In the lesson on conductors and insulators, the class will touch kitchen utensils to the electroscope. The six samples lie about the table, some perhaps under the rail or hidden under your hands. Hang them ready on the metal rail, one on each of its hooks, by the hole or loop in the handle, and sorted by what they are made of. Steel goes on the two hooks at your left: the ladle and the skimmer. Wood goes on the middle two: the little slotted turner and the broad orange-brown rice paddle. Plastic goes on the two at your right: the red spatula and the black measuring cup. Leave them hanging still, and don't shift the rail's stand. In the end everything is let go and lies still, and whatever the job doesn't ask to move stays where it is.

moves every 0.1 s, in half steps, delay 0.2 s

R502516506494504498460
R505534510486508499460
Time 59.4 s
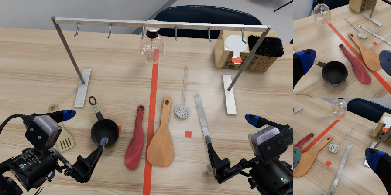C561 R542612298463535586589486544092e557583202 L467614299560525576579496438092e424581211

R506568522474516498462
R508596529462524497480
R507612540456530499492
R507618546454532499500
R503612546456528499500
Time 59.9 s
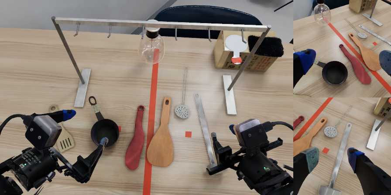C561 R545631302479560577595493532040e555590210 L467614299560525576579496438092e424581211

R501602544460526497500
R503572536472518498500
R498548528482512501500
R501524516490506499500
R496508506
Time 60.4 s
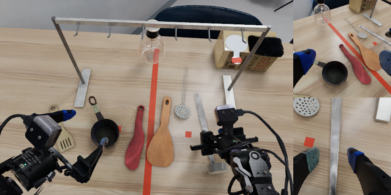C561 R546653310494581558599498513040e548600225 L467614299560525576579496438092e424581211

hold
hold
hold
R498510502
R496518506500502502500
R493528509
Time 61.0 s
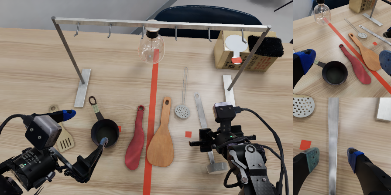C561 R546655311495583556599498512040e547601228 L467614299560525576579496438092e424581211

R491534511
R492530507
R496524506
R498518504
R498514502
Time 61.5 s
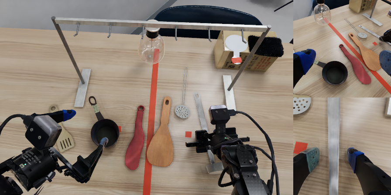C561 R545662312495583556599499511040e546601231 L467614299560525576579496438092e424581211

R496512496
R497510492
R495510490
R495510490
R497510490
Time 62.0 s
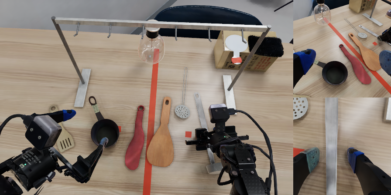C561 R546662314495581559599498511040e545602233 L467614299560525576579496438092e424581211

R495510490
R497510490
R497510490
R497510490
R497510490
R497510490
R497510490
R497510490
R497510490496500500460 L500500500500500500460
R497510490496500500460 L500500500500500500460
R495510488496500500475 L500500500500500500464
R497510488494500500484 L500500500500500500483
R495508488496500500484 L500500500500500500494
R497508488496500500484
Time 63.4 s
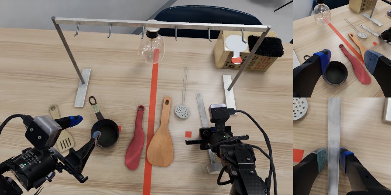C561 R546662314495581559599498511016e545602232 L467614299560525576579496438043e424582211

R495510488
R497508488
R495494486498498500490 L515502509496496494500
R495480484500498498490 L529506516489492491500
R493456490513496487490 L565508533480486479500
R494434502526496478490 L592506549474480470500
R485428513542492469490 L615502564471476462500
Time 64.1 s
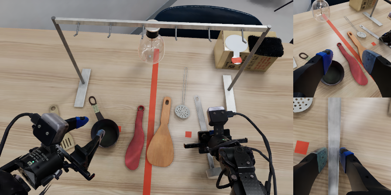C561 R544660310497582557599495512017e545601229 L473618301557530576582486444043e430587214

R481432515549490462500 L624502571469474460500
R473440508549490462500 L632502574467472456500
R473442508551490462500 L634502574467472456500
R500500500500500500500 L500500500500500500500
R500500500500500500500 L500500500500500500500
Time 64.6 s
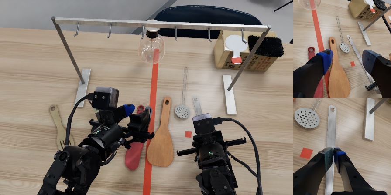C561 R539645311515551585590457510000e543600220 L501623315549538579581446476043e449601225

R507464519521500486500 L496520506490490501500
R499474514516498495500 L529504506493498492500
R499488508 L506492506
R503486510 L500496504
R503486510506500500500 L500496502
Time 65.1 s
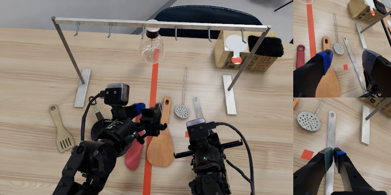C561 R539646310516553583590457511000e542600219 L501624314549539578581446476043e455602227

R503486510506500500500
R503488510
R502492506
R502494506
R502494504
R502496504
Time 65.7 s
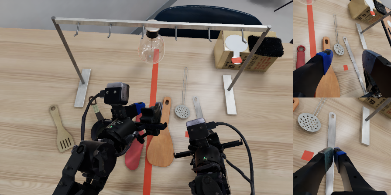C561 R539646310515552584590457510000e542600219 L501624315548539578581447477043e455602227

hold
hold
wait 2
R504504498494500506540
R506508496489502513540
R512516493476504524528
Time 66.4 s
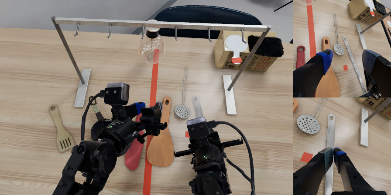C561 R539645311514553584591459510011e542600220 L501624315548539578581447476043e455602227

R517524491466506533508
R526518494464506535500
R524518494464506535500
R522510498476506524500
R516506501485504515500
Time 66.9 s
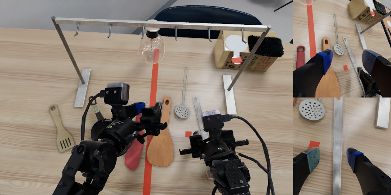C561 R542652309498577564599492513038e544600222 L501624315548539578581447476043e455602227

R508508497490500507500
R506506498
R502504498
R502504496
R502504496
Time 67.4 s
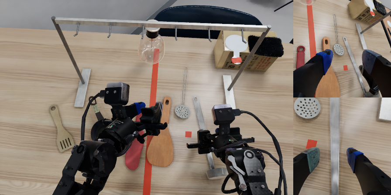C561 R544652309494580560599499512038e546600225 L501624315548539578581447476043e455602227

R502504496
R500504496
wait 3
R498510500498500500500
R498520500496500500500
R494530502496498500500
R488536505496498500500
R490532503
R490524505
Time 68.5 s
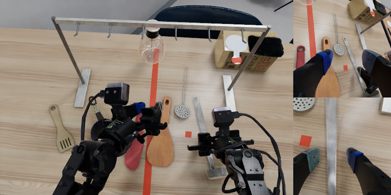C561 R546659308495583556599498512038e546601227 L501624315548539578581447476043e455602227

R492518505
R492514505
R492508503
R492508497
R490506495
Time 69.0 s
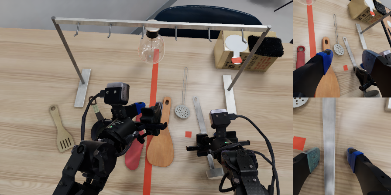C561 R546662310495582557599498512038e545601229 L501624315548539578581447476043e455602227

R491506493
R489506493
R489506493
R492506495
R492506495
R492506495
R494506494
R494506494
R494506494
R496506494
R496506494
R496506494
R496506494
R496504494
R496506494
R489506493498498500461
R485504493498498500461
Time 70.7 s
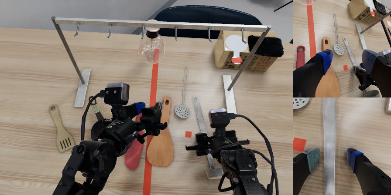C561 R545662310495582558599498512038e545601230 L501624315548539578581447476043e455602227

R489506493496500500476
R495502492498500500484
R496502494498500500484
R500502494498500500484
R502502494
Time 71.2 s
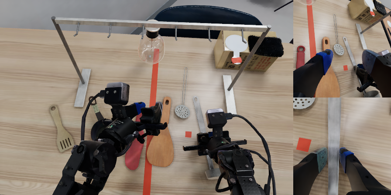C561 R543662310494582557599498513017e544601229 L501624315548539578581447476043e455602227

R502502494
R502502494
R502502494
R502502496
R502502498
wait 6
R502488496 L508502505496498496500
R500474494502500496490 L517506511489494493500
R494454500515496489490 L534510524481488485500
R491436511527494482490 L551514532472482480500e532510552
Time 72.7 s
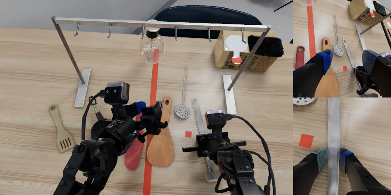C561 R542662307494584554599499513017e544601227 L502624316547540579581445480043e457602229

R479432520540488473490 L561510538470480478500e535508562
R474434522548486466490 L559506540475484482500
R467440516549484464490 L547502533483486485500
R465440519549482464490 L534500524489492489500
R463442517549482464490 L517500513494498494500
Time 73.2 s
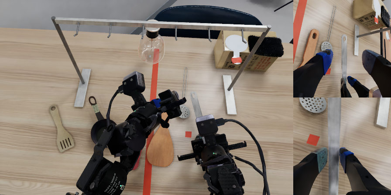C561 R540650307510566574593467517016e543599219 L514628322542552575571430508043e464603239

R463442519549482464490 L505498508
R467450515544484467490 Le475504518
R469452514542484471490 Le469504520
R475460514533488480490 L494504502502500506500
R479468514525490486490 L494504502
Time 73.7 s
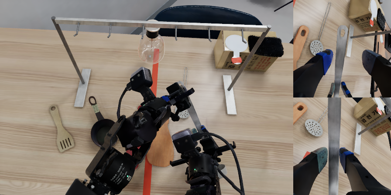C561 R533640307515532593574434511016e541599216 L517627324544552574568428510043e464604243

R485470515518492493490
R489474515512494499490 Le483502509
R489474515512496501490 Le485502509
R491476515510496499490
R491476515512496499490
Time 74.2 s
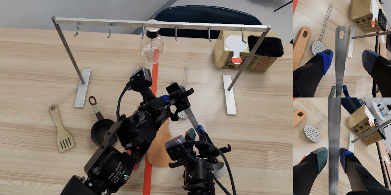C561 R531639307514526595570429509016e541599216 L517627324543552574569428511043e462604245

R489476515512496501490
R493482513508496501490
R496490506
R498494502
R498494502
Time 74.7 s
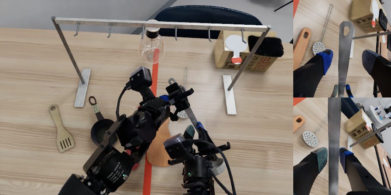C561 R530637308513522597570429507016e540599217 L517628324542552574569429511043e461604246

hold
hold
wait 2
L504504498502502502500
L506508498504502504500
L510512501506500504500
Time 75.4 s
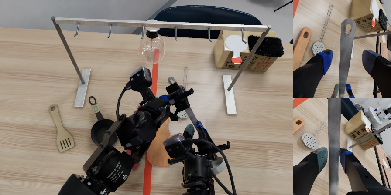C561 R530636309512521597570429507016e540599217 L517628324542552574569429511043e461604246

L514516505506500504500
L514514505e495498518
L515504507e492498525
L503500510
L498500506
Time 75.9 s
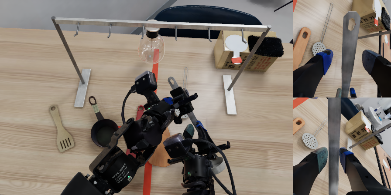C561 R530636309512521597570429507016e540599217 L520631325541551576571430508043e462604247

hold
hold
L500500500500500500460
L500498500500500500460
L500498500500500500472
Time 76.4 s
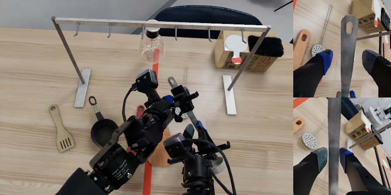C561 R530636309512521597570429507016e540599217 L519631325541551576571430508028e461604249

L500500500500500500481
L500500500500500500481
L500498500500500500481
R500500500500502500525
R500502500500502500525
R502502500500500500519
hold
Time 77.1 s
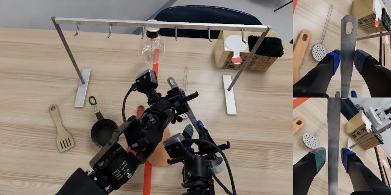C561 R530636309512521597570429507037e540599217 L519631325541551576571431509019e461604249

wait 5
R500500498 L500498500
L498496500502500502490
R495496488498502502500 L480476505511498509490
R491492481496504504500 L467460509517496517490
R487500489489508513500e477496482 L445434512528494526490
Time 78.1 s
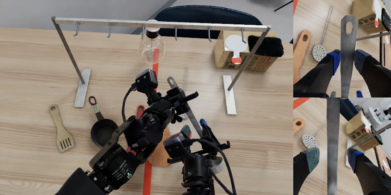C561 R530635309512521597570429507040e540599217 L518629326539550577573433507019e459604249

R486508501484512523500e469500494 L429416513537492533490
R499518534478522534500 L419408518543490537490
R510532559473528540500 L411410521545490539490
R522532579473532542500 L401428523547486541490
R532542578469534540500e497520592 L390446526547482545490e458496475
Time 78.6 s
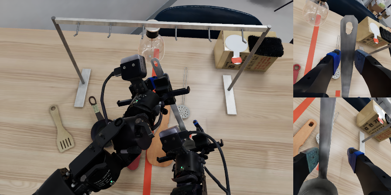C561 R524638313513539591586450510041e535600221 L504610329525532591588454492020e450604249

R542548575465536539500e508512602 L384460531552478548490e465496466
R546546577466532533500 L376468533552474546478
R557546566466536529500 L380474537547472545476
R566550555466538527500 L392476536541474537475e489498481
R571544533471534516500e520484575 L414478536532476528473e511504483
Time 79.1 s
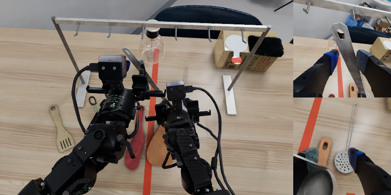C561 R520647334503565576600491503043e531603242 L488604333516507598597483485028e443603245

R583540514474532506500e530486554 L424484536523474518472
R592532497481526489500 L440484529517478515471
R524506502496506498500 L491510513498498502488
R488494507 L498506506e518504495
R494498502 L500502504e518504493
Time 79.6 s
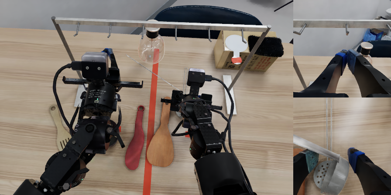C561 R533654339511577563599498486041e533600255 L476601339504492600600498496000e444603243

R500500500 L500500500500500500500
L500500500500500500500
hold
hold
hold
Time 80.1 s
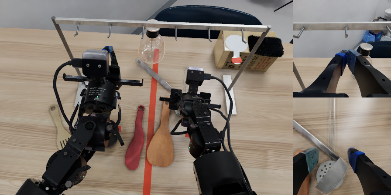C561 R532654339510577564599498486041e532600255 L476600340505491599600499495000e445603243

R500492500500500500537 L497506486498498498540
R500482502500500500537 L498508474496498498540
R500468500498496498523 L503520458484498495532
R498460498496492498505 L506530447473496492512
R500464494494476496500e550496498 L514536445461496489500e528500452
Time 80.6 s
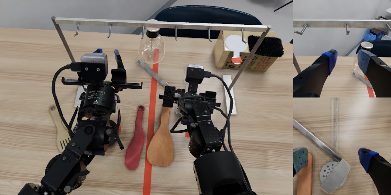C561 R530650340508577563599500488077e534600255 L475602336503496600600497497039e446603240

R499472488490460497500e564492501 L518542450451494484500e541502461
R505486482483448491500 L519540456446490478500
R501490484483442491500 L519538462446490480500
R499494482483440493500 L520530468452492481500
R502494480481442493500 L520520474461492483500e545502513
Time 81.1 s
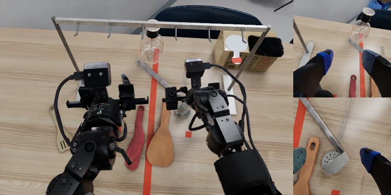C561 R528646336488584553597499525077e544598255 L478614324499540592599486507041e452603234

R505496482481446491500 L517510485473494488500e537502511
R505498484483448493500 L511506491481496489500
R505498490488464495500 L504500498492498495500
R510500495492478495500 L500496502
R506500498496488496500
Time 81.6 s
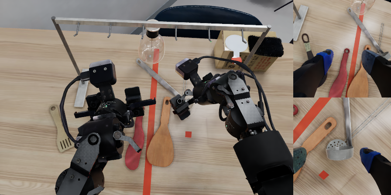C561 R526645333470590531575502566077e550594261 L482618319500560580597480514041e458604236

R506500500
R506502498
R506502498
R506502498
R504502498
R504502498
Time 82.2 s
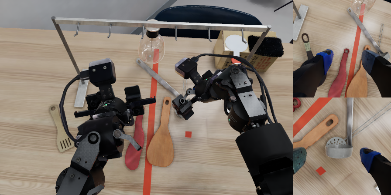C561 R527645333470591528572503570077e551593263 L482617319500560580597480515041e458604236

hold
hold
hold
hold
R500510502
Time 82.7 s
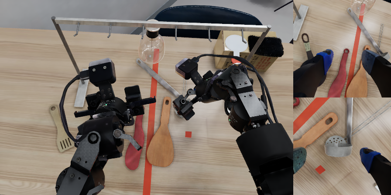C561 R527645333470591527572502570077e551592263 L482617319500560580597480515041e458604236

R502520504
R502534504
R500544504
R494546500
R494542498e493490519
R494528500e497490518
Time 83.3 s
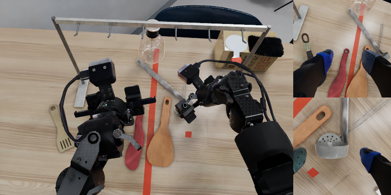C561 R530654333471592527572502569077e550592265 L482617319500560580597480515041e458604236

R500518502
R498506506
R494500504
R494498504
R494498504
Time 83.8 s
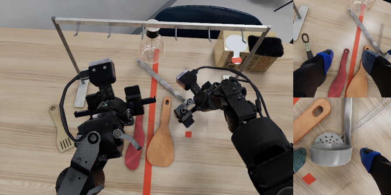C561 R529658332471592526572503570077e549590267 L482617319500560580597480515041e458604236

R494498504
R494498504
R496500502
hold
hold
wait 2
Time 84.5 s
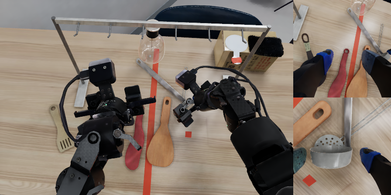C561 R529658333471592527572503570077e549590268 L482617319500560580597480515041e458604236

R498500498500502500460
R498498498500502500460
R496500496498500500460
R500502496498500500460
R500502496498500500460
R500500496500500500460
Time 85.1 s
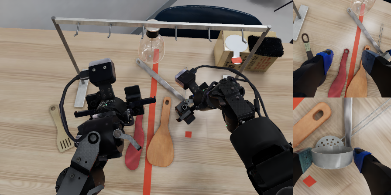C561 R528658333471592527572502569056e549590268 L482617319500560580597480515041e458604236

hold
hold
hold
hold
R500496496498496502490
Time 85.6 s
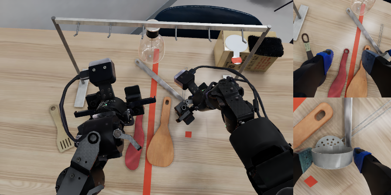C561 R528658333471592527572502570056e549591267 L482617319500560580597480515041e458604236

R500488496500492502490
R501480488502490502490
R505472484504490502490
R508476479504492504490
R506478479504494504490e540492477
R505488488e529490488
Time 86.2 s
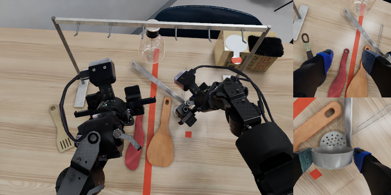C561 R527653329467591526567503575056e553591264 L482617319500560580597480515041e458604236

R508498495
hold
R500496502
R500496502
R500498504
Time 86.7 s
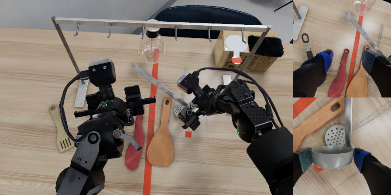C561 R528652327466591525566504575056e557591262 L482617319500560580597480515041e458604236

hold
hold
hold
hold
hold
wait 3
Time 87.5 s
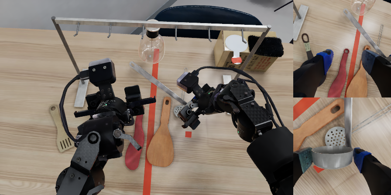C561 R528652328466590526565503576056e558591260 L482617319500560580597480515041e458604236

R497496492504500504490 L500500502502498496500
R495494484506500506490 L502502504501498492500
R489490463511500511490 L503504508501496484500
R484486449517502517490 L503506512500494478500
R481482435519500519490 L503508514500492474500
R481482427520500521490e546488422 L505510514500492472500
R481480427522500520490e543482425 L505510514500492470500
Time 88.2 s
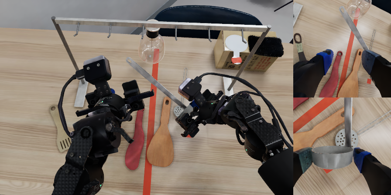C561 R525648320457582538566500575056e563591250 L483617322507558581592464518041e460604236

R482484421519498519490 L505512514500492470500e498500498
R478486423517498519490 L503512514500492470500e494500500
R483486435515500517490 L499512514500492472500
R488488453511500513490 L497508514502492476500
R491492467507500510490 L501508514500492476500
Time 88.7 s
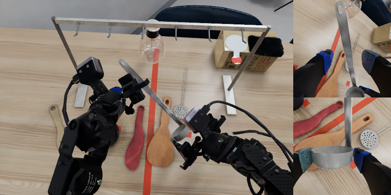C561 R520642305444564553566497575056e570588235 L485618326517554582577440523041e461604236

R499496484 L503508508499494480500e482502505
R502498494 L500506506499496488500e471504508
L496506504
L498504502
hold
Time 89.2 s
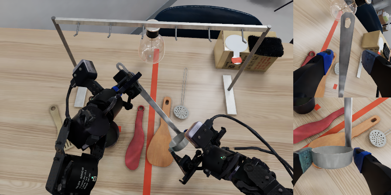C561 R519642300441560554566498575056e571586230 L486619328521551583566430526041e460604236

hold
hold
hold
hold
hold
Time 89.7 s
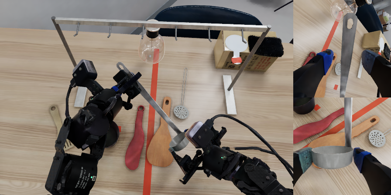C561 R519641300441560555566497575056e572586230 L486620328521551583566430526041e460604237

L502502504
L507504508504500502500
L509508515504502504500
L513514519504502504500e486502521
L509510517e482502521
L503508514
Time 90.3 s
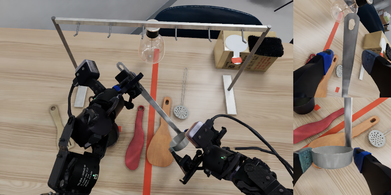C561 R519641300441560555567497575056e572586230 L488621330521549585567430524041e460604238

L499504508
hold
hold
hold
hold
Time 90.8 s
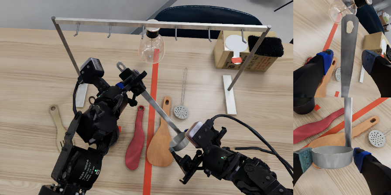C561 R519641300441560555567497575056e572586230 L488623332521549585568431524041e458604241

L500498500500500500460
L500498500500500500460
L500498500500500500473
L500500500500500500481
L500500500500500500481
L500500500500500500481
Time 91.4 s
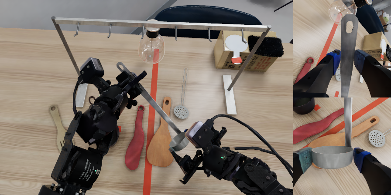C561 R519641300441560555566497575056e572586230 L488623332521549585568431523019e458604241

R500500500500500500528
R500500500500500498528
R502500498500500498522
R504502496500500500505
R521496482 Le482500507
R532490470 Le481500507
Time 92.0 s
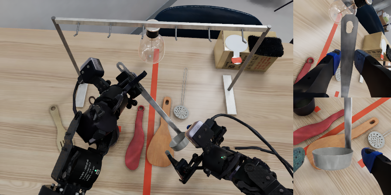C561 R519641300441559555567497575082e573584229 L488623332521549585568431523019e458604241

R539490463 L498496502504502506490
R537490461 L496492502504500506490
R525498484496506498500 L492484501511500515490
R512506505494512496500 L488474503520500523490
R505512534494522498500 L484466503528500530490
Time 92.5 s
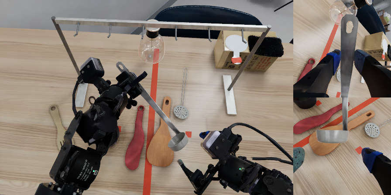C561 R528638294442560556567496574082e576580227 L487622332518547586572434521019e455604241

R498514550494530500500 L480464501531502538490
R497516564494536500500 L482464497531502540490
R499520568492536499500 L482462499533502538490
R499520568492538499500 L480464499533502538490
R499518570494538500500 L480464499531502540490e485498489
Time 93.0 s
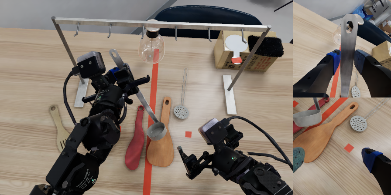C561 R529643304459565564584499554082e571586229 L482611335506525597590457506019e450604241

R495518569494538500500 L482464499531502540490e491498487
R497520568492538501500 L480466499531500536490
R495518569492536501500 L482474503526500530490
R497518570492536499500 L484486507520500525490
R495518571492538499500 L495498512513502515490e504500504
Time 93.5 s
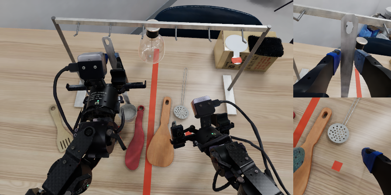C561 R530648320484570569597500523082e558596238 L476601336502498600599489498019e447604240

R495518571492538501500 L499504518509502507490e513502507
R495516565492534501500 L495506516
R496514560494530498500 L501502512
R495510544494522500500 L500498506
R494504531496514500500 L500494502
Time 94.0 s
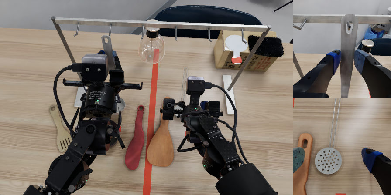C561 R531654335507575566600498491082e545600251 L475603339503494600600498497019e447604241

R497500516500508500500 L500496502
R494500506 L500496500
R496500502 L500496500
R496500502 L500496500
R496498502
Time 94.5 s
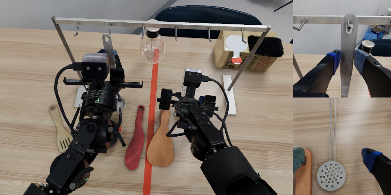C561 R531654338512576564599498484082e539599257 L475603340503493600600497497019e448604241

R496498502
hold
hold
hold
hold
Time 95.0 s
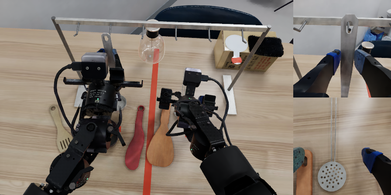C561 R530654339511576565599498484082e539599257 L475602340503492600600496497019e448604242

hold
R500502498498500500460 L500502504
R500500498498500500460 L500504506500500502490
R500500500500500500460 L501506508
R500500500500500500470 L503506508498500502490
R498500500500498500482 L502504506
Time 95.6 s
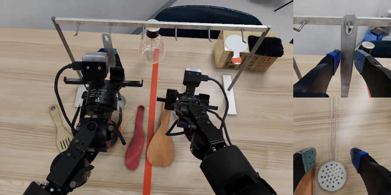C561 R530654339512576564599498484037e539599257 L475603341503492600600497497019e448604242

R500500500500498500494
hold
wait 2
L504502500
L506504500
L506502500
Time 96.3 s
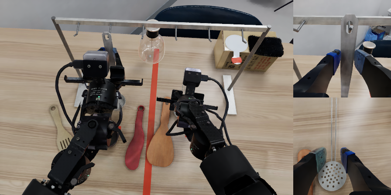C561 R530654339511576564599498484020e539599257 L475603341503492600600498497019e448604243

hold
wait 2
L496498502
L494498502502502498490
L494498502
L494500502
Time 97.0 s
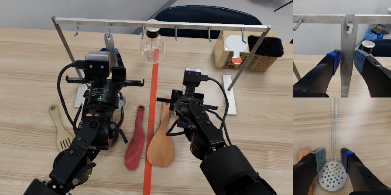C561 R530654339511576564599499485020e539599257 L476604341504493600600497496019e448604243

L494500500
L496500500
L496500500
L496500500
hold
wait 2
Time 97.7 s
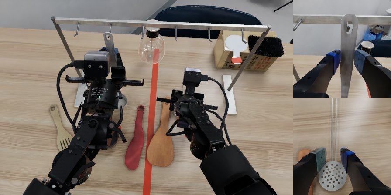C561 R530654339511576564599499485020e539599258 L476604342504492600600497496019e448604243

hold
R496512504 L498504504
R497526508 L501506508500498502490
R497534508 L501508514
R497532508 L501508518
R500524506 L501508518
R500518504 L501506514
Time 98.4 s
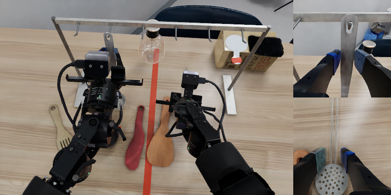C561 R530660340511576564599498486020e536598260 L475606343504492600600499496019e448604245

R500508504 L501502508
R500506498 L500498504
R500504496
R502504496
R502504496
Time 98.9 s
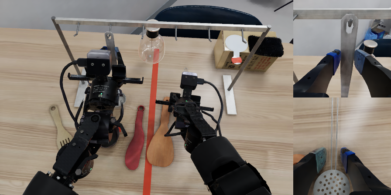C561 R530662341511575565599498485020e534596263 L476606345503492600600499496019e449604246

R502504496
R500504496
R500504496
R500504496
R500504496
R500504496
R500504496
R500504496
R500504498
hold
R502502496
R500502496
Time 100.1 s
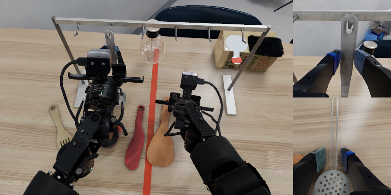C561 R530662341512575565599498485020e534596263 L476606345503492600600498497019e449604246

R500502496
hold
hold
R500504498500498500480 L500500500498500500520
R500504498500498500480 L500500500498500500520
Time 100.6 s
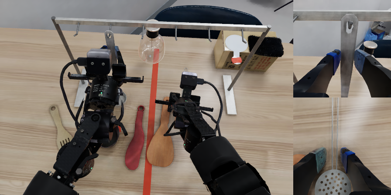C561 R529662341511575565599498485020e534596263 L476606345503492600600498497019e449604246

R500504498500500500492 L500500500500500500515
R502504498498500500492
R502504498498500500492
R502504498
R502504498
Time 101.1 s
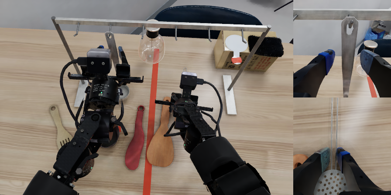C561 R529662341511575566599498485009e534596263 L476606345503492600600498497037e449604246

R504504498
R504504498
R502504498
R502504498
R502504498
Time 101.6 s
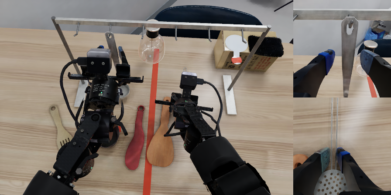C561 R529662341511575565599498486009e534597261 L476606345503492600600498497037e449604246

R502504498
R502504498
R502504498
R502490494500498498492
R503478490502498496492
R495458482513490487492 L499500492496500500500
R495438482525486480492 L499502484490500501500
R482434473534478471492 L508508467478500496500
R477440466539472465492 L515518455467502492500
R471448460541468463492 L536528451460506479500
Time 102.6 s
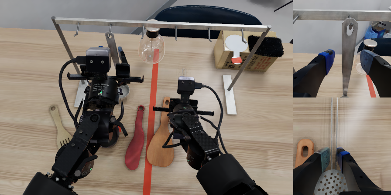C561 R527654334514568572599487493008e539600252 L476607343502501600600496498037e450604245

R473450458543468463492 L549540452456506469500
R473448458543468463492 L565550461455506461500
R473450456543468461492e502502442 L574552468457506457500
R473452462539470465492e494502444 L576554472457506455500
R481462461534478471492 L574554472457504455500
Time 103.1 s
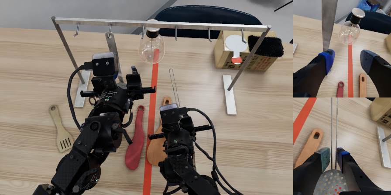C561 R521644321510535593587452509008e545602238 L488617332513536592595469499037e454604241

R480462477529482480492 L564548477461502459500
R483468487521486486492 L561542481463504461500e519498517
R490474499516492493492e485502481 L543530489474504472500e503500520
R494482506510496497492e479502484 L526520496485502487500
R495482510508498501492 L514508499494500494500
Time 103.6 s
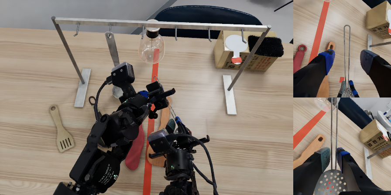C561 R519640313503519598577436510008e544601230 L504629326533557576579439511037e461604242

R493482511508498501492 L506502500
R493482511508496501492
R493480513508496501492
R495484510506498500492
R499490508
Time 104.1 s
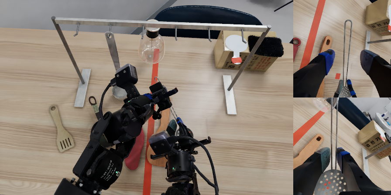C561 R518639313502518598577437510008e542602228 L506630326534558574578438513037e462604243

R498492506
R498496504
R500498502
hold
hold
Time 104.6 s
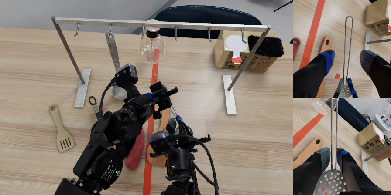C561 R518638314502516599577437509008e542602228 L506630326534558574577438513037e462604243

hold
L502504504500500500494
L506506506500502500494
L511510511
L513512519e490500527
L511510517e486500529
L505508516
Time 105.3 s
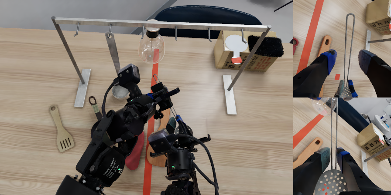C561 R518638314502516599577437509008e542602228 L509632327536558573576436514032e462604245

L499506510
L498502504
hold
hold
L500498500502500500467
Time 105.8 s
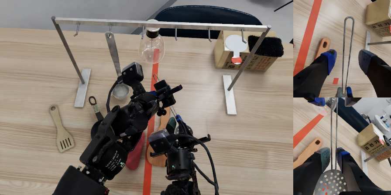C561 R518638314502516599577437509008e542602228 L509633329535559573577438513032e462604249

L500498500502500500467
L500500500500502500482
L500500498500502500490e490500505
L500500500500500500490
L500502498500500500490
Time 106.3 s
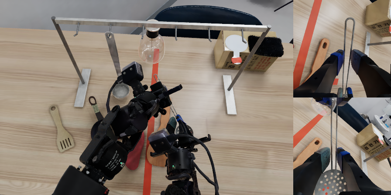C561 R518638314502516599577436508008e542602228 L509633329535558573577437513010e461604249

hold
hold
R498500498500498500540
R498500498500498500540
R499498492500500500530
R497496484500500500510e480498471
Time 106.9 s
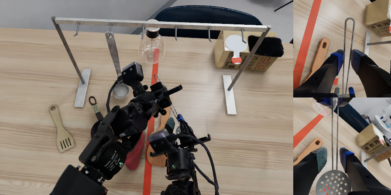C561 R518638314502516599577437509037e542601227 L509633329535558573577437512010e460604249

R493488462e476492448 L494498500502500502490e481500509
R496488444 L490494503504500504490e477500510
R494488442 L461474511517498515490
R496490448 L439454515528494522490
R497494466496502502500e479486459 L409438515540492531490
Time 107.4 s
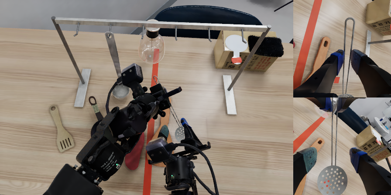C561 R516634307501515599577437509047e539600219 L507632330533557575579440510010e455604249

R499502480e472490470 L390434508545492537490
R506510500487512509500 L380430509547492541490
R501516510477516514500 L380428509547492543490e445490458
R498522524466522523500 L378428511547490543490e455488455
R497526536460526529500 L378430509545488539490
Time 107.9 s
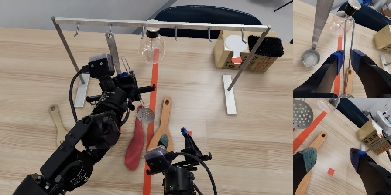C561 R516636303505525597580441511047e535599215 L481613334514528595594467496010e442602244

R497522546458528531500 L396446510539492535490
R498520548458528531500 L413456515532494532490
R498520550458530531500e486520577 L447482518520496521490e488494497
R498522550456530529500e495518593 L469500520509496511490e504502504
R494518557458526527500 L487508517
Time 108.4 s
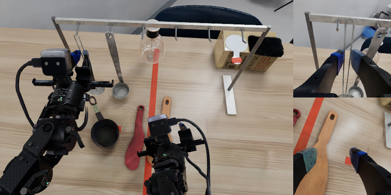C561 R516646312514566574595471507047e527601225 L458600338504498600600495496010e432599239

R494522553458528529500 L495502514
R494520551460526529500 L499496508
R497520546462524525500 L500496504
R503512538473518516500 L500494502
R504504530483512509500 L500494502
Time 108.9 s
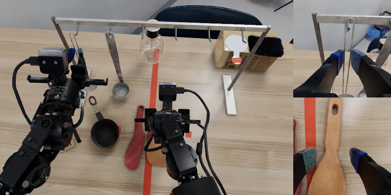C561 R515654322507592539600496492047e525602246 L457602340503499600600496497010e433599240

R501502514490506505500 L500496502
Re511496513 L500496502
Re510500503 L500496502
hold
R508502497
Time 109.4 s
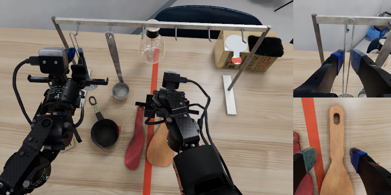C561 R513654326502595532599502488047e525599257 L457602340503498600600496497010e433599240

R506502498
R504502498
hold
hold
hold
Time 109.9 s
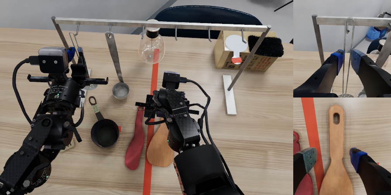C561 R514654326504595532599500487047e526599257 L457602340503498600600496497010e433599241

L500502504
L501504508
L501506510
L503506510
L502504504
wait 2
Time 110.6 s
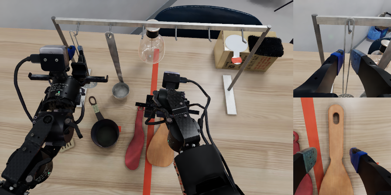C561 R514654326504595532599500487047e526599257 L457603342502497600600497498010e434600242

hold
hold
L504504500
L506508500498504500490
L504508500
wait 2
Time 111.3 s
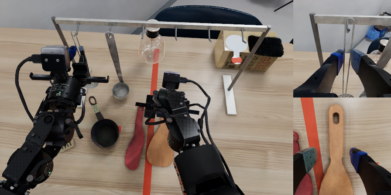C561 R514654326504595532599500487047e526599257 L457603342504498600600496496010e434600242

hold
R500512502 L500504506
R502526506 L499506510498498502490
R503532508502502500500 L499508516
R501530508 L499510520
R496524504e511494517 L501512516
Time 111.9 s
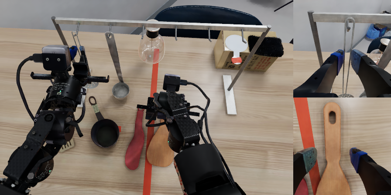C561 R517659326506595532599498486047e526599258 L457604344503499600600497497010e434600243

R494516502e513494517 L503510512
R501504508 L502506506
R506504504
hold
hold
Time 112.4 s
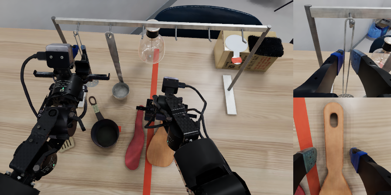C561 R515662327505595532599500486047e527598260 L457607346503499600600498497010e435600245

hold
hold
hold
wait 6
R500502498498500500460 L500500500500500500534
R500502498498500500460 L500500500500500500534
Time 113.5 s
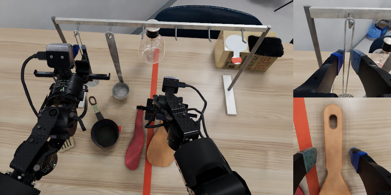C561 R515662327505594533599500486047e527598261 L457607346503499600600497497010e435600245

R494500496498500502467 L500500500500500500525
R494500496498500502475 L500500500498500500506
R494500496500500502475
R494500496500500502475
R496502496
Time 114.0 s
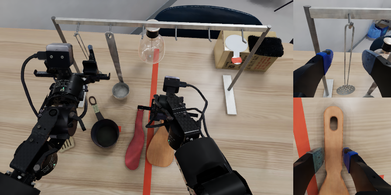C561 R516662328505594533599499486026e527598260 L457607346503499600600497497042e435600245

R498486496 L497502486492498501500
R498470494504500500490 L496506472482498501500
R494438504522498496490 L482526453466494499500
R491410515538498493490 L468546442452488498500
R479400516552496494490 L448572446445480492500
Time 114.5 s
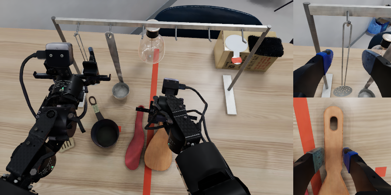C561 R514658325504594535599501486026e528599256 L457608342501513599600496499042e434600244

R473400516562496493490e513516439 L437590457445476490500
R471400514566496493490 L427604461441472490500e512506495
R471398516568494491490 L425608463441470490500e521510506
R471398514568496493490 L429606465443468486500
R473398512566496493490 L433604467445468486500
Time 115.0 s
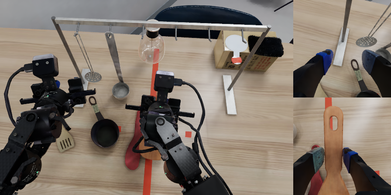C561 R508634328507565576599501490026e530603243 L442631329486560579597494522042e432599242

R471398512564496493490 L432592473449470490500
R471394514566498493490e470498478 L434586475451472492500
R469394512566498493490e467498486 L451560486465478493500e518502547
R471404510562498495490 L465538495478486496500e519502537
R479420516554498494490 L492518501490492495500
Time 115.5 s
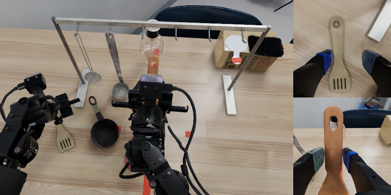C561 R501611329507514599600499493026e528603237 L427654321478589540589501546042e434599249

R482432521546498495490 L500506500496496496500
R492454527532500496490
R496474526520500497490
R500484522512500497490
R499484516510500497490
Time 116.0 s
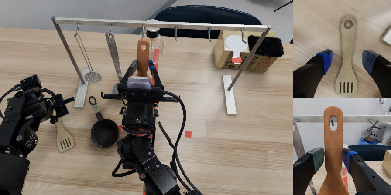C561 R498602333506485599600498494026e524603240 L427656321479591536588501548042e436599253

R499480510508500499490
R496478506508500499490 Le512504499
R496478502508500499490 Le512504499
R496478502508500499490 L504502500
R496480502508500499490
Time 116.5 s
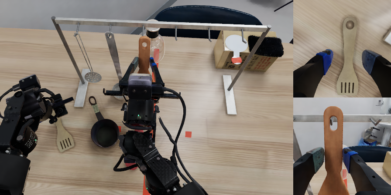C561 R498603335506484599600498494026e524602243 L426656321479591535587501549042e436600253

R498478502508500497490
R498484502
R500492502
R500494500
hold
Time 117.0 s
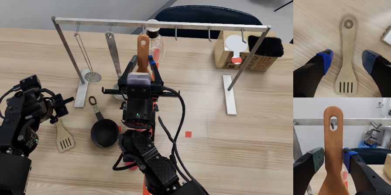C561 R498601335506482598600498494026e524602244 L426656321479591535587501549042e437600253

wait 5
R498500504
R497500508498498498490
R497500510
R495502510
R496502506
R496504502
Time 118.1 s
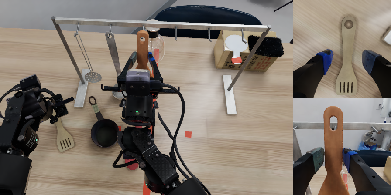C561 R497599336505481598600496494026e525602245 L426656321479591535587501549042e437600253

R498504502
R500504502
R500504502
R500506500
R500504500
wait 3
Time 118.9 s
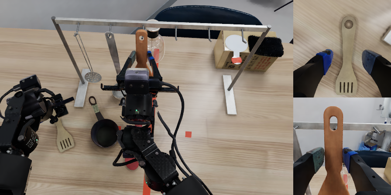C561 R497600337505481598600496494026e525602246 L426656321479591535587501549042e437600253

hold
R502506502498502498490 L502514502
R502512506 L502526504
R503512512498502498490 L504534504
R501510516 L506534506
R499506520 L506528504
R499506520 L504518504
R499502518 L502508506
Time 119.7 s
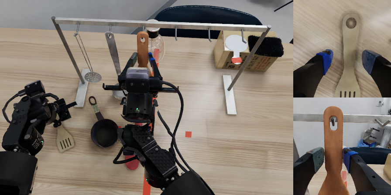C561 R498604339506484599600495493026e525601249 L427664321479592534587502549042e439600255

R499500516 L504504502
R499496508 L504504500
R498494504 L504504500
R500494500 L504504498
R500494500 L504502498
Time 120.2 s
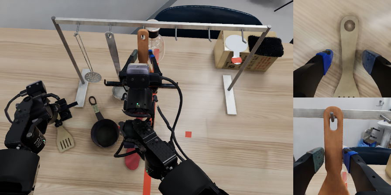C561 R498605342506484599600495493026e525600253 L426664322479591536587501549042e440600256

L504502498
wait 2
R502498500500500500520 L502502498500500500460
R500498500500500500520 L500502498500500500460
R500498500500500500516 L500502498498500500472
L500502498498500500480
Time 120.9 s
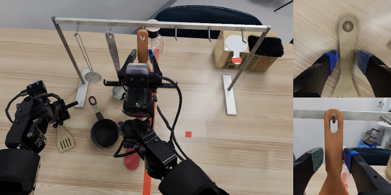C561 R497604342506483598600495493042e525600253 L427664322479591536587501549020e440600256

L498502498498500500480
L500502498498500500480
hold
R501502488490500501500 L504486496500502500490
R502504474482500501500 L508470493502502500490
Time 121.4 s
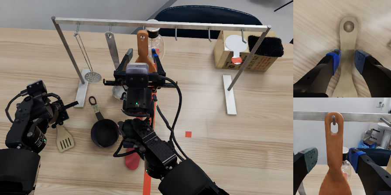C561 R497604342506483598600495493045e526601251 L427664323479591536587501549020e440600255

R524504452470500506500 L530442500512506503490
R550508440459502509500 L549420508524510504490
R594504439455506515500 L583412514534518503490
R626502444455508519500 L603414512538520503490
R643498451457508517500e563492433 L621416513540524501490e553514454
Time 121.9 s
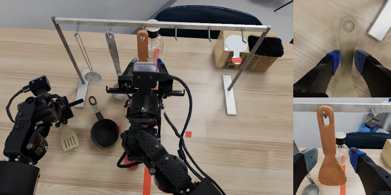C561 R505605332506514599600500494045e535602242 L436651322480586547590497543020e441602248

R643496455457508515500e546488438 L622414517542522501490e559512461
R651498453455512517500 L626416517544520499490
R653496454457510515500 L621414515546520501490
R644490461461508511500e556478492 L611418514552518502490
R636490466465510509500e546478503 L605422512556518502490
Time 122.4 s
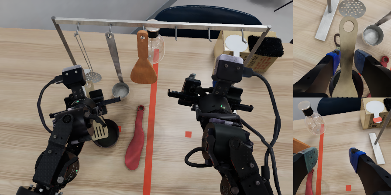C561 R539606321504556583598515486045e550600231 L465632326490563577597489522020e451604239

R601490476477510508500 L599430507556516502490
R577490486484508501500 L595432507558514504490
R538498493492502501500 L593434507559512506490
R520496501 L593434509561512506490
R506500500 L593432511561514506490
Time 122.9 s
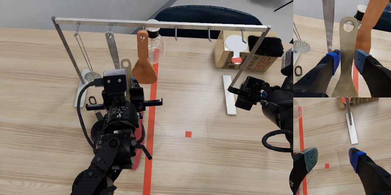C561 R560605315503572569596516479045e560595231 L490615329501515599599487501020e459604236

R506500500 L591426513561514506490
R506500500e514492499 L578436518552512504490
R506500500e514490499 L562450523544508505490
R504502500 L536466527530504504490
R498504500 L520478529518504505490
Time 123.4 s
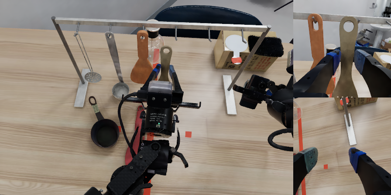C561 R560604315503571570596516479045e561594231 L510604332511472595599493487020e466603244

L506484522512500501490
L501488516508500499490
L501486510508500501490
L498484506506500500490
L500484504
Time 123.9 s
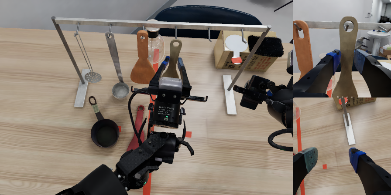C561 R560604315503572569596516479045e562594231 L513603336513466593599496485020e467602253

L498486502
L498486502
L498486502
L498488502
L498492502
L500494500
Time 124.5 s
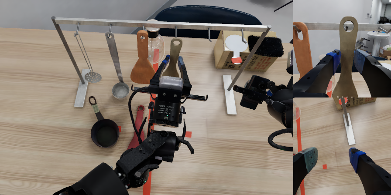C561 R560604315503572569596516479045e562594231 L513602336513465593599496485020e467602253

hold
hold
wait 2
L500504506
L501506510
L501508516
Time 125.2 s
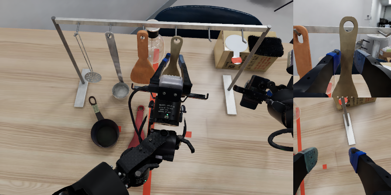C561 R560604315503572569596516479045e562594231 L513601336512464593599495485020e467602255

L501510520
L502510522
L501510520
L501506516
L501504514
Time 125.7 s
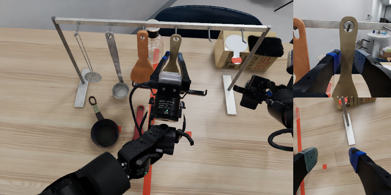C561 R560604315503572569596516479045e562594231 L513605341512465593599494485020e467600259

L501500508
L500500504
hold
hold
hold
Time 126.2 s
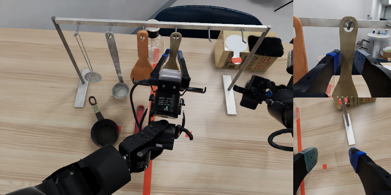C561 R560604315503572569596516479045e562594231 L513605342513464593599495485020e467599263

hold
R512500499500500500495 L500500500500500500520
R524500498500500500495 L500500500500500500520
R540500497 L500500496496500500515
R546500495 L499502490494498500500
R542500495 L488508473480498501500
R538500497 L477522458466496503500
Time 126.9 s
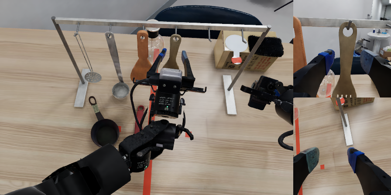C561 R566605315502572569596517479041e563593230 L513604342512465593599495485038e466600260

R522500498 L454536453456490497500
R512498497 L427562457441480492500
L411576465437476491500
L406580473439472491500
L402580479441472492500
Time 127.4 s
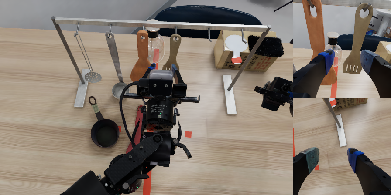C561 R570605315503572569596516478040e564592229 L503613333504505600599490497038e461604248

L404578481441472490500
Re508494499 L406572481443472490500
Re510492499 L404572483443472492500
L404570483445472492500
L403564487445472494500e500500530
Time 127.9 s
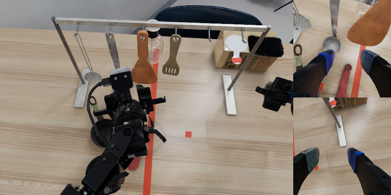C561 R571604315504572569596516479040e565592229 L481633327485557581596488525038e460604243

L409556493450474496500e501498540
L421556492453476493500
L444538496467482494500
L456524501480488498500
L478510502490494499500
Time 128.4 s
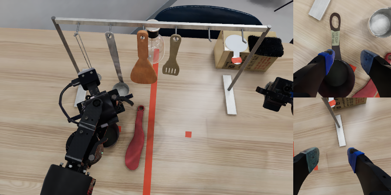C561 R570605314503572569596516478040e565591229 L463647323476585547588499547038e459604250

L488504501
L494500500
L496500498e508500497
L496500498e508500497
L500502496
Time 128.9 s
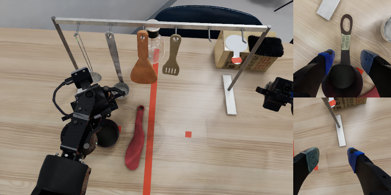C561 R570605315503572569596516478040e566591229 L459648324475587543587501549038e458603253

L502502496
hold
hold
hold
hold
hold
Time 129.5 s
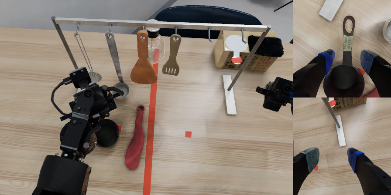C561 R570605315503572569596516478040e566591229 L460648324475587542587501549038e459603253

L500510500
L502518502
L506528502
L508534503
L506530502
L504522504
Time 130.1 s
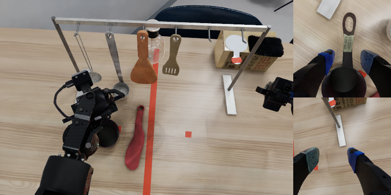C561 R570605315503572569596516478040e566591229 L460654323475587542587501549038e460603253

L500514506
L500510506
L500502506
L500498506
L500496506
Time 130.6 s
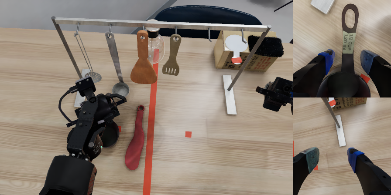C561 R570605315503572569596516478040e566591229 L460658323475588541587502549038e461603253

L500496506
L500496506
L500496506
L500496506
L500498504
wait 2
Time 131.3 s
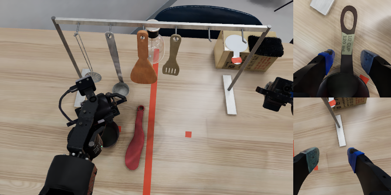C561 R570605315503572569596516478040e566591229 L461658324475587542587501549038e461603253

hold
L500500500500500500462
L500500500500500500462
L500500500500500500476
L500500500500500500483
L500500500500500500483
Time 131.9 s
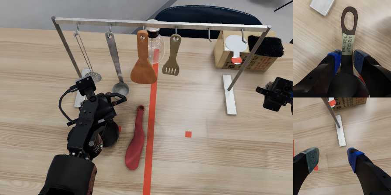C561 R570605315503572569596516478040e566591229 L461658324475587542587501549017e461603253

L500500500500500500483
L504484498502502500490
L508470495
L532444498510512499490
L556428496518520499490
L586418500528530498490
L608420500532536496490
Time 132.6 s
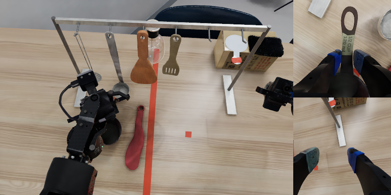C561 R570605315503572569596516478040e566591229 L466647325479584550590497543017e462603251

L620422501534540493490
L619420503536538495490
L612424502542536497490
L606428502546534497490
L594440497548528496490e493502488
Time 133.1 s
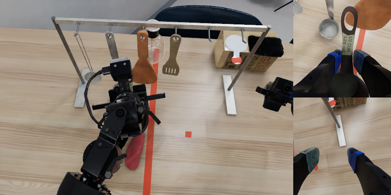C561 R570605315503572569596516478040e566591229 L492627328501562578599486509017e464604245

L588442497552526496490e490502495
L584448498554526500490
L580454498554524502490
L582454498552524500490
L584450500552524498490
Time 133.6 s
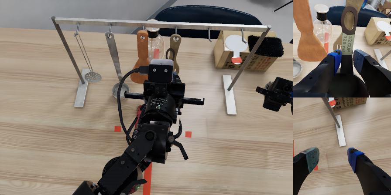C561 R570605315503572569596516478040e566591229 L514611330522517596597487480017e465603245

L573454507546520499490e506494552
L559466512538518501490
L536482519524510502490
L520496523514504503490
L509500517508502503490
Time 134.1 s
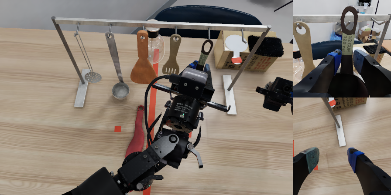C561 R570605315503572569596516478040e566591229 L529603332537484592592495462017e466602253

L505500512
L502498504
hold
hold
hold
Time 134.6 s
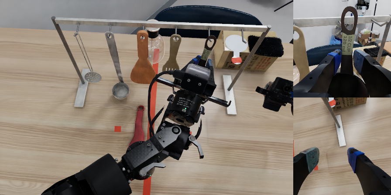C561 R570605315503572569596516478040e566591229 L530603335538482591592497461017e467601258

hold
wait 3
L500504506
L503508512498500500490
L503512516
L501508518498500502490
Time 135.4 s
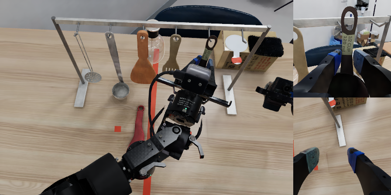C561 R570605315503572569596516478040e566591229 L531604336538483591592496461017e467600259

L499510520
L501512520
L501510516
L501506514
L501502508
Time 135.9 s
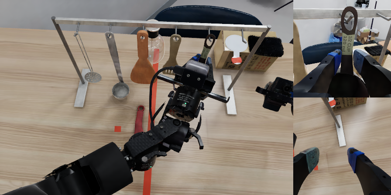C561 R570605315503572569596516478040e566591229 L531607340538484591592496461017e467599264

hold
hold
hold
hold
L498500500500498500540
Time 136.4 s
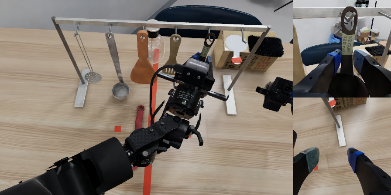C561 R570605315503572569596516478040e566591229 L531607340538484591592497461017e467598266

L500500500500500500540
L500502496498500500540
L495504492494500502523
L482512471482500507509
L468522452471498512500
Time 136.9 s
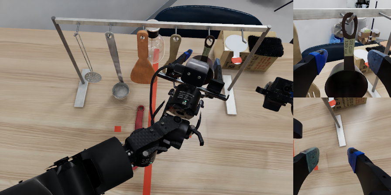C561 R570605315503572569596516478040e566591229 L532606340538484591592496461065e465598265

L447550434461498515500
L434568423455496517500
L420592420453494520500e436522429
L414604420451492516500
L410612420449490516500
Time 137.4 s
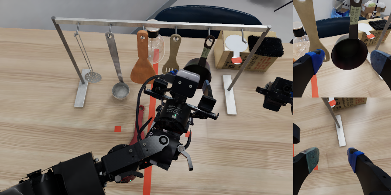C561 R570605315503572569596516478040e566591229 L520617325536519592593497464067e453601259

L410608422451490518500
L410606422453492518500
L410606420453492518500e465494432
L414598424455492517500e477494432
L422592426457490515500
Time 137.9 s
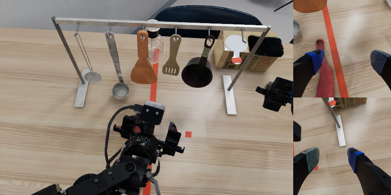C561 R570605315503572569596516478040e566591229 L500641308525558578596498471067e442602246

L444568444469494512500
L461546461479498508500
L478524480488498505500e506498471
L487512489494498502500e510500475
L499506488
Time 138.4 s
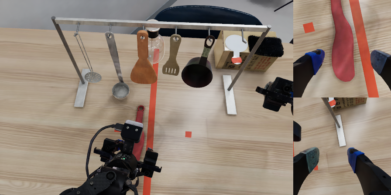C561 R570605315503572569596516478040e566591229 L487655297516575564597501475067e438601238

L501504490
L500502496
L500504494
L500502496
hold
hold
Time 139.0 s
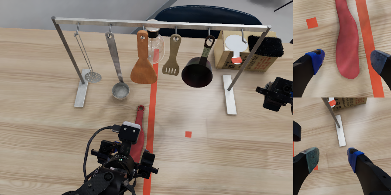C561 R570605315503572569596516478040e566591229 L487655296516576563597500476067e439601235

hold
L502510500
L502518502
L504528506
L505532512502502502500e535508487
L505528510e535506485
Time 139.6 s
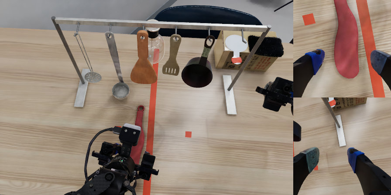C561 R570605315503572569596516478040e566591229 L488659295516577562597500476067e440601235

L504524502
L504518498
L500512502
L500506504
L498504500
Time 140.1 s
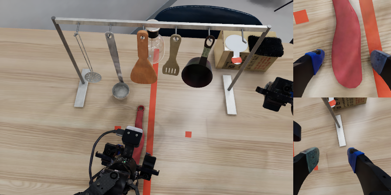C561 R570605315503572569596516478040e566591229 L488664297516576563597500475067e445602233

L498504498
L498504500
L496504500
L496504498
L498504498
L498504498
L498504498
L498504498
L496504498
L496504498
L498504496
L496504498498500500460
L494504498498500500460
L494502498498498500460
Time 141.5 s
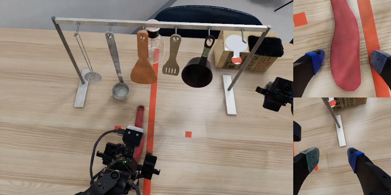C561 R570605315503572569596516478040e566591229 L489664298516575563597500475053e445603234

L498502496498500500460
L498502498498500500460
L496502498498500500460
L498502496
L498502496
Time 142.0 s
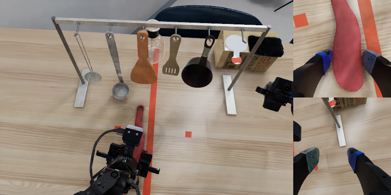C561 R570605315503572569596516478040e564592229 L489664298517576563597500475043e445602233

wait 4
R482506503500502504500 L500488498502500502490
R466512507503502508500 L500474498504502502490
R429520513509502513500 L507452510520508504490
R401526517513504517500 L516436523535514507490
R371536520514504523500 L527440534547522511490e507498483
R361540520514504525500 L529446544557526514490e515502487
R353542519514502527500 L531456542557526514490
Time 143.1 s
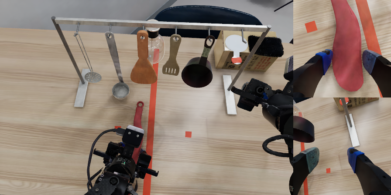C561 R554610318501567575593527475040e555597229 L488655300516565574594514468043e443602233

R355544519512504527500 L531458544557526516490
R367544516510506525500e400516497 L534454548559528518490
R377540515510504523500e414508498 L534448552561528515490e521508518
R410532509505502518500 L534450548557528514490e525508518
R436524505501500512500 L529456542551524512490
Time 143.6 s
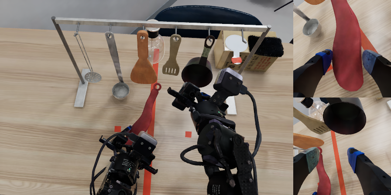C561 R523620323493555583584548475040e536602228 L492647310527528592580547462043e445602234

R470510502 L525462534539518509490
R484504501e512502505 L522466528529512506490
R496500500e518502505 L521472516520508501490
L521476508512506497490e514502499
L520480502508506495490e512502495
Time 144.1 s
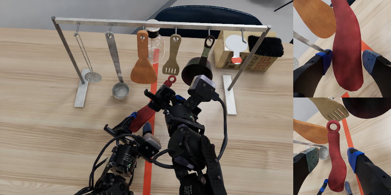C561 R514623323489554584581553476040e530603229 L494643316535508593571563468043e448604238

L516482501506504496490
L518484499506506496490
L516484501506506496490
L512488501504504498490
L508492501
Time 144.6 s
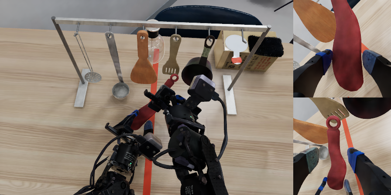C561 R514623323490554584581553476040e531603229 L496642317538506593570563468043e449604238

L506494502
L502496502
hold
hold
hold
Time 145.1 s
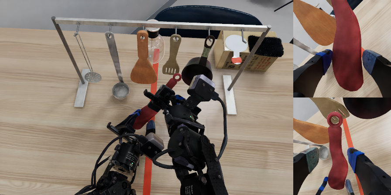C561 R514623323490554584581553476040e531603229 L497641317538505592571563468043e449604238

hold
R500504506
R501506512502502498500
R501510520
R500514524
R498510524e512502525
R501508520e516502523
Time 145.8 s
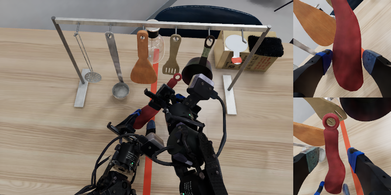C561 R515626326491554584582551476040e531603231 L497641317538505592571563467043e449604238

R499502510
hold
hold
hold
R500500500500500500460
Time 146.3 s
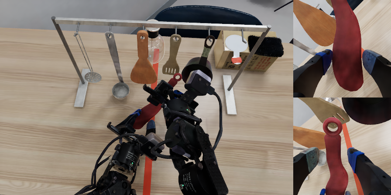C561 R514626329491553584582553476040e532603234 L497641317538505592571563467043e449604238

R500500500500500500460
R500500500500500500475
R500500500500500500479
R500500500500500500479
R500500500500500500479
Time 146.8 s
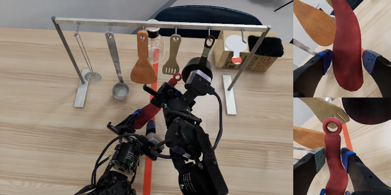C561 R514626329491553584582553476021e532603235 L497641317538505592571563468043e449604238

L500500498500500500525
L500500498500500500525
L500498494500500500521
L497496488
L484494471498500498500e491494461
Re512500505 L467496458494498496500e482488445
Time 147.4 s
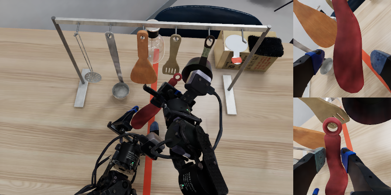C561 R514626329491553584582553476021e533603235 L497639317539503592571563468067e448603236

R504496500502500498490e516500503 L442504452487496489500
R510492501504498494490 L430510451483500485500
R534474501511498485490 L421516464483500487500
R556456502518498475490 L424518474483500489500
R584436502527496462490 L443514482487498493500e474482476
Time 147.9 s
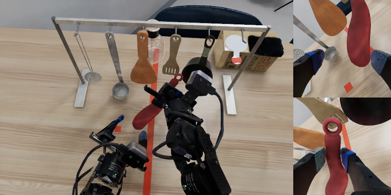C561 R517624329493551586584549477021e537603234 L485639308538507592578551463067e442600227

R602424500535494453490 L459510487492500495500e487488481
R618414501538496447490 L479506492496500496500
R616416499536496447490e564474471 L492504495
R599432505529496458490e549478480 L498502496
R585450506524500466490 L498504496
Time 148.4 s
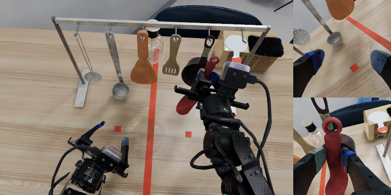C561 R541605330504524597599515492021e551599231 L476641306539511592580545461067e437597224

R553476512514500479490 L498504496
R531500516505500490490 L498502496
R513506515
R507502514
R501500508
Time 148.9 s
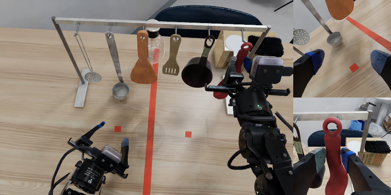C561 R552599333506512599600499494021e558596230 L476641306539511591580545460067e437597224

hold
hold
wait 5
R500504506
R503508510
R501512516498500498490
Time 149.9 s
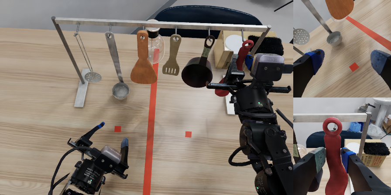C561 R553600334506511599600499494021e558597232 L476641306539511591580545460067e437597224

R501514520
R499514520
R499512520
R497510518
R499506516
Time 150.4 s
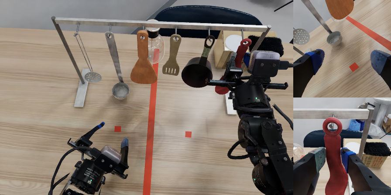C561 R554603338507512599600498494021e557597235 L476641306539511591580545460067e437597224

R499502508
hold
hold
hold
R498502500500500500520
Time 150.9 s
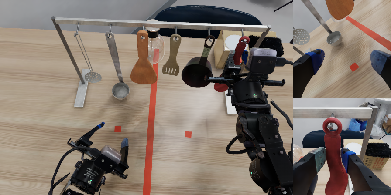C561 R554604340507512599600498494021e557597237 L476641306539511591580545460067e437597224

R498502500500500500520
R498502496498500500515
R499502492496500500500
R500512470486498501500
R500520450478498502500
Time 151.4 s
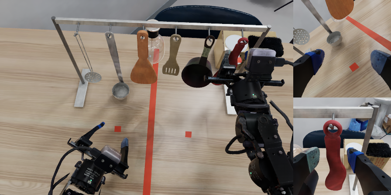C561 R553603340506512599600498494039e557597235 L476641306539511591580545460067e437597224

R503546428482494499500
R502568414488490499500
R501594412494486498500
R502600420502484498500
R507588439500490498500
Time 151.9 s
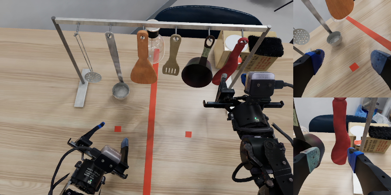C561 R551614325497520598600499504039e559595225 L476641306539511591580545460067e437597224

R505566456496494498500
R501530480
R501512492
R500504496
R502504496
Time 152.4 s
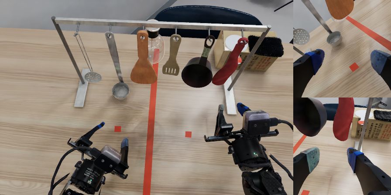C561 R552626317492520598600497509039e559593220 L476641306539511591580545460067e437597224

R502504496
R502504496
hold
hold
hold
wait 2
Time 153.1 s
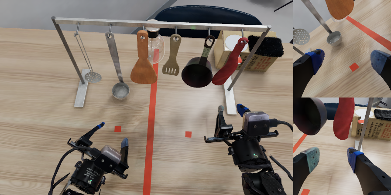C561 R552626316492520598600497509039e559593219 L476641306539511591580545460067e437597224

hold
hold
hold
hold
hold
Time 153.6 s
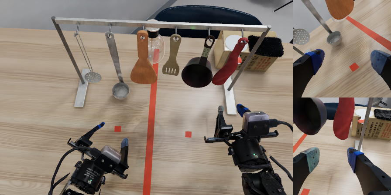C561 R552626316492520598600497509039e559593219 L476641306539511591580545460067e437597224

hold
hold
hold
hold
hold
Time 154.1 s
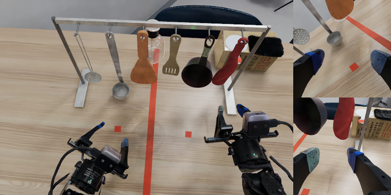C561 R552626316492520598600497509039e559593219 L476641306539511591580545460067e437597224

done
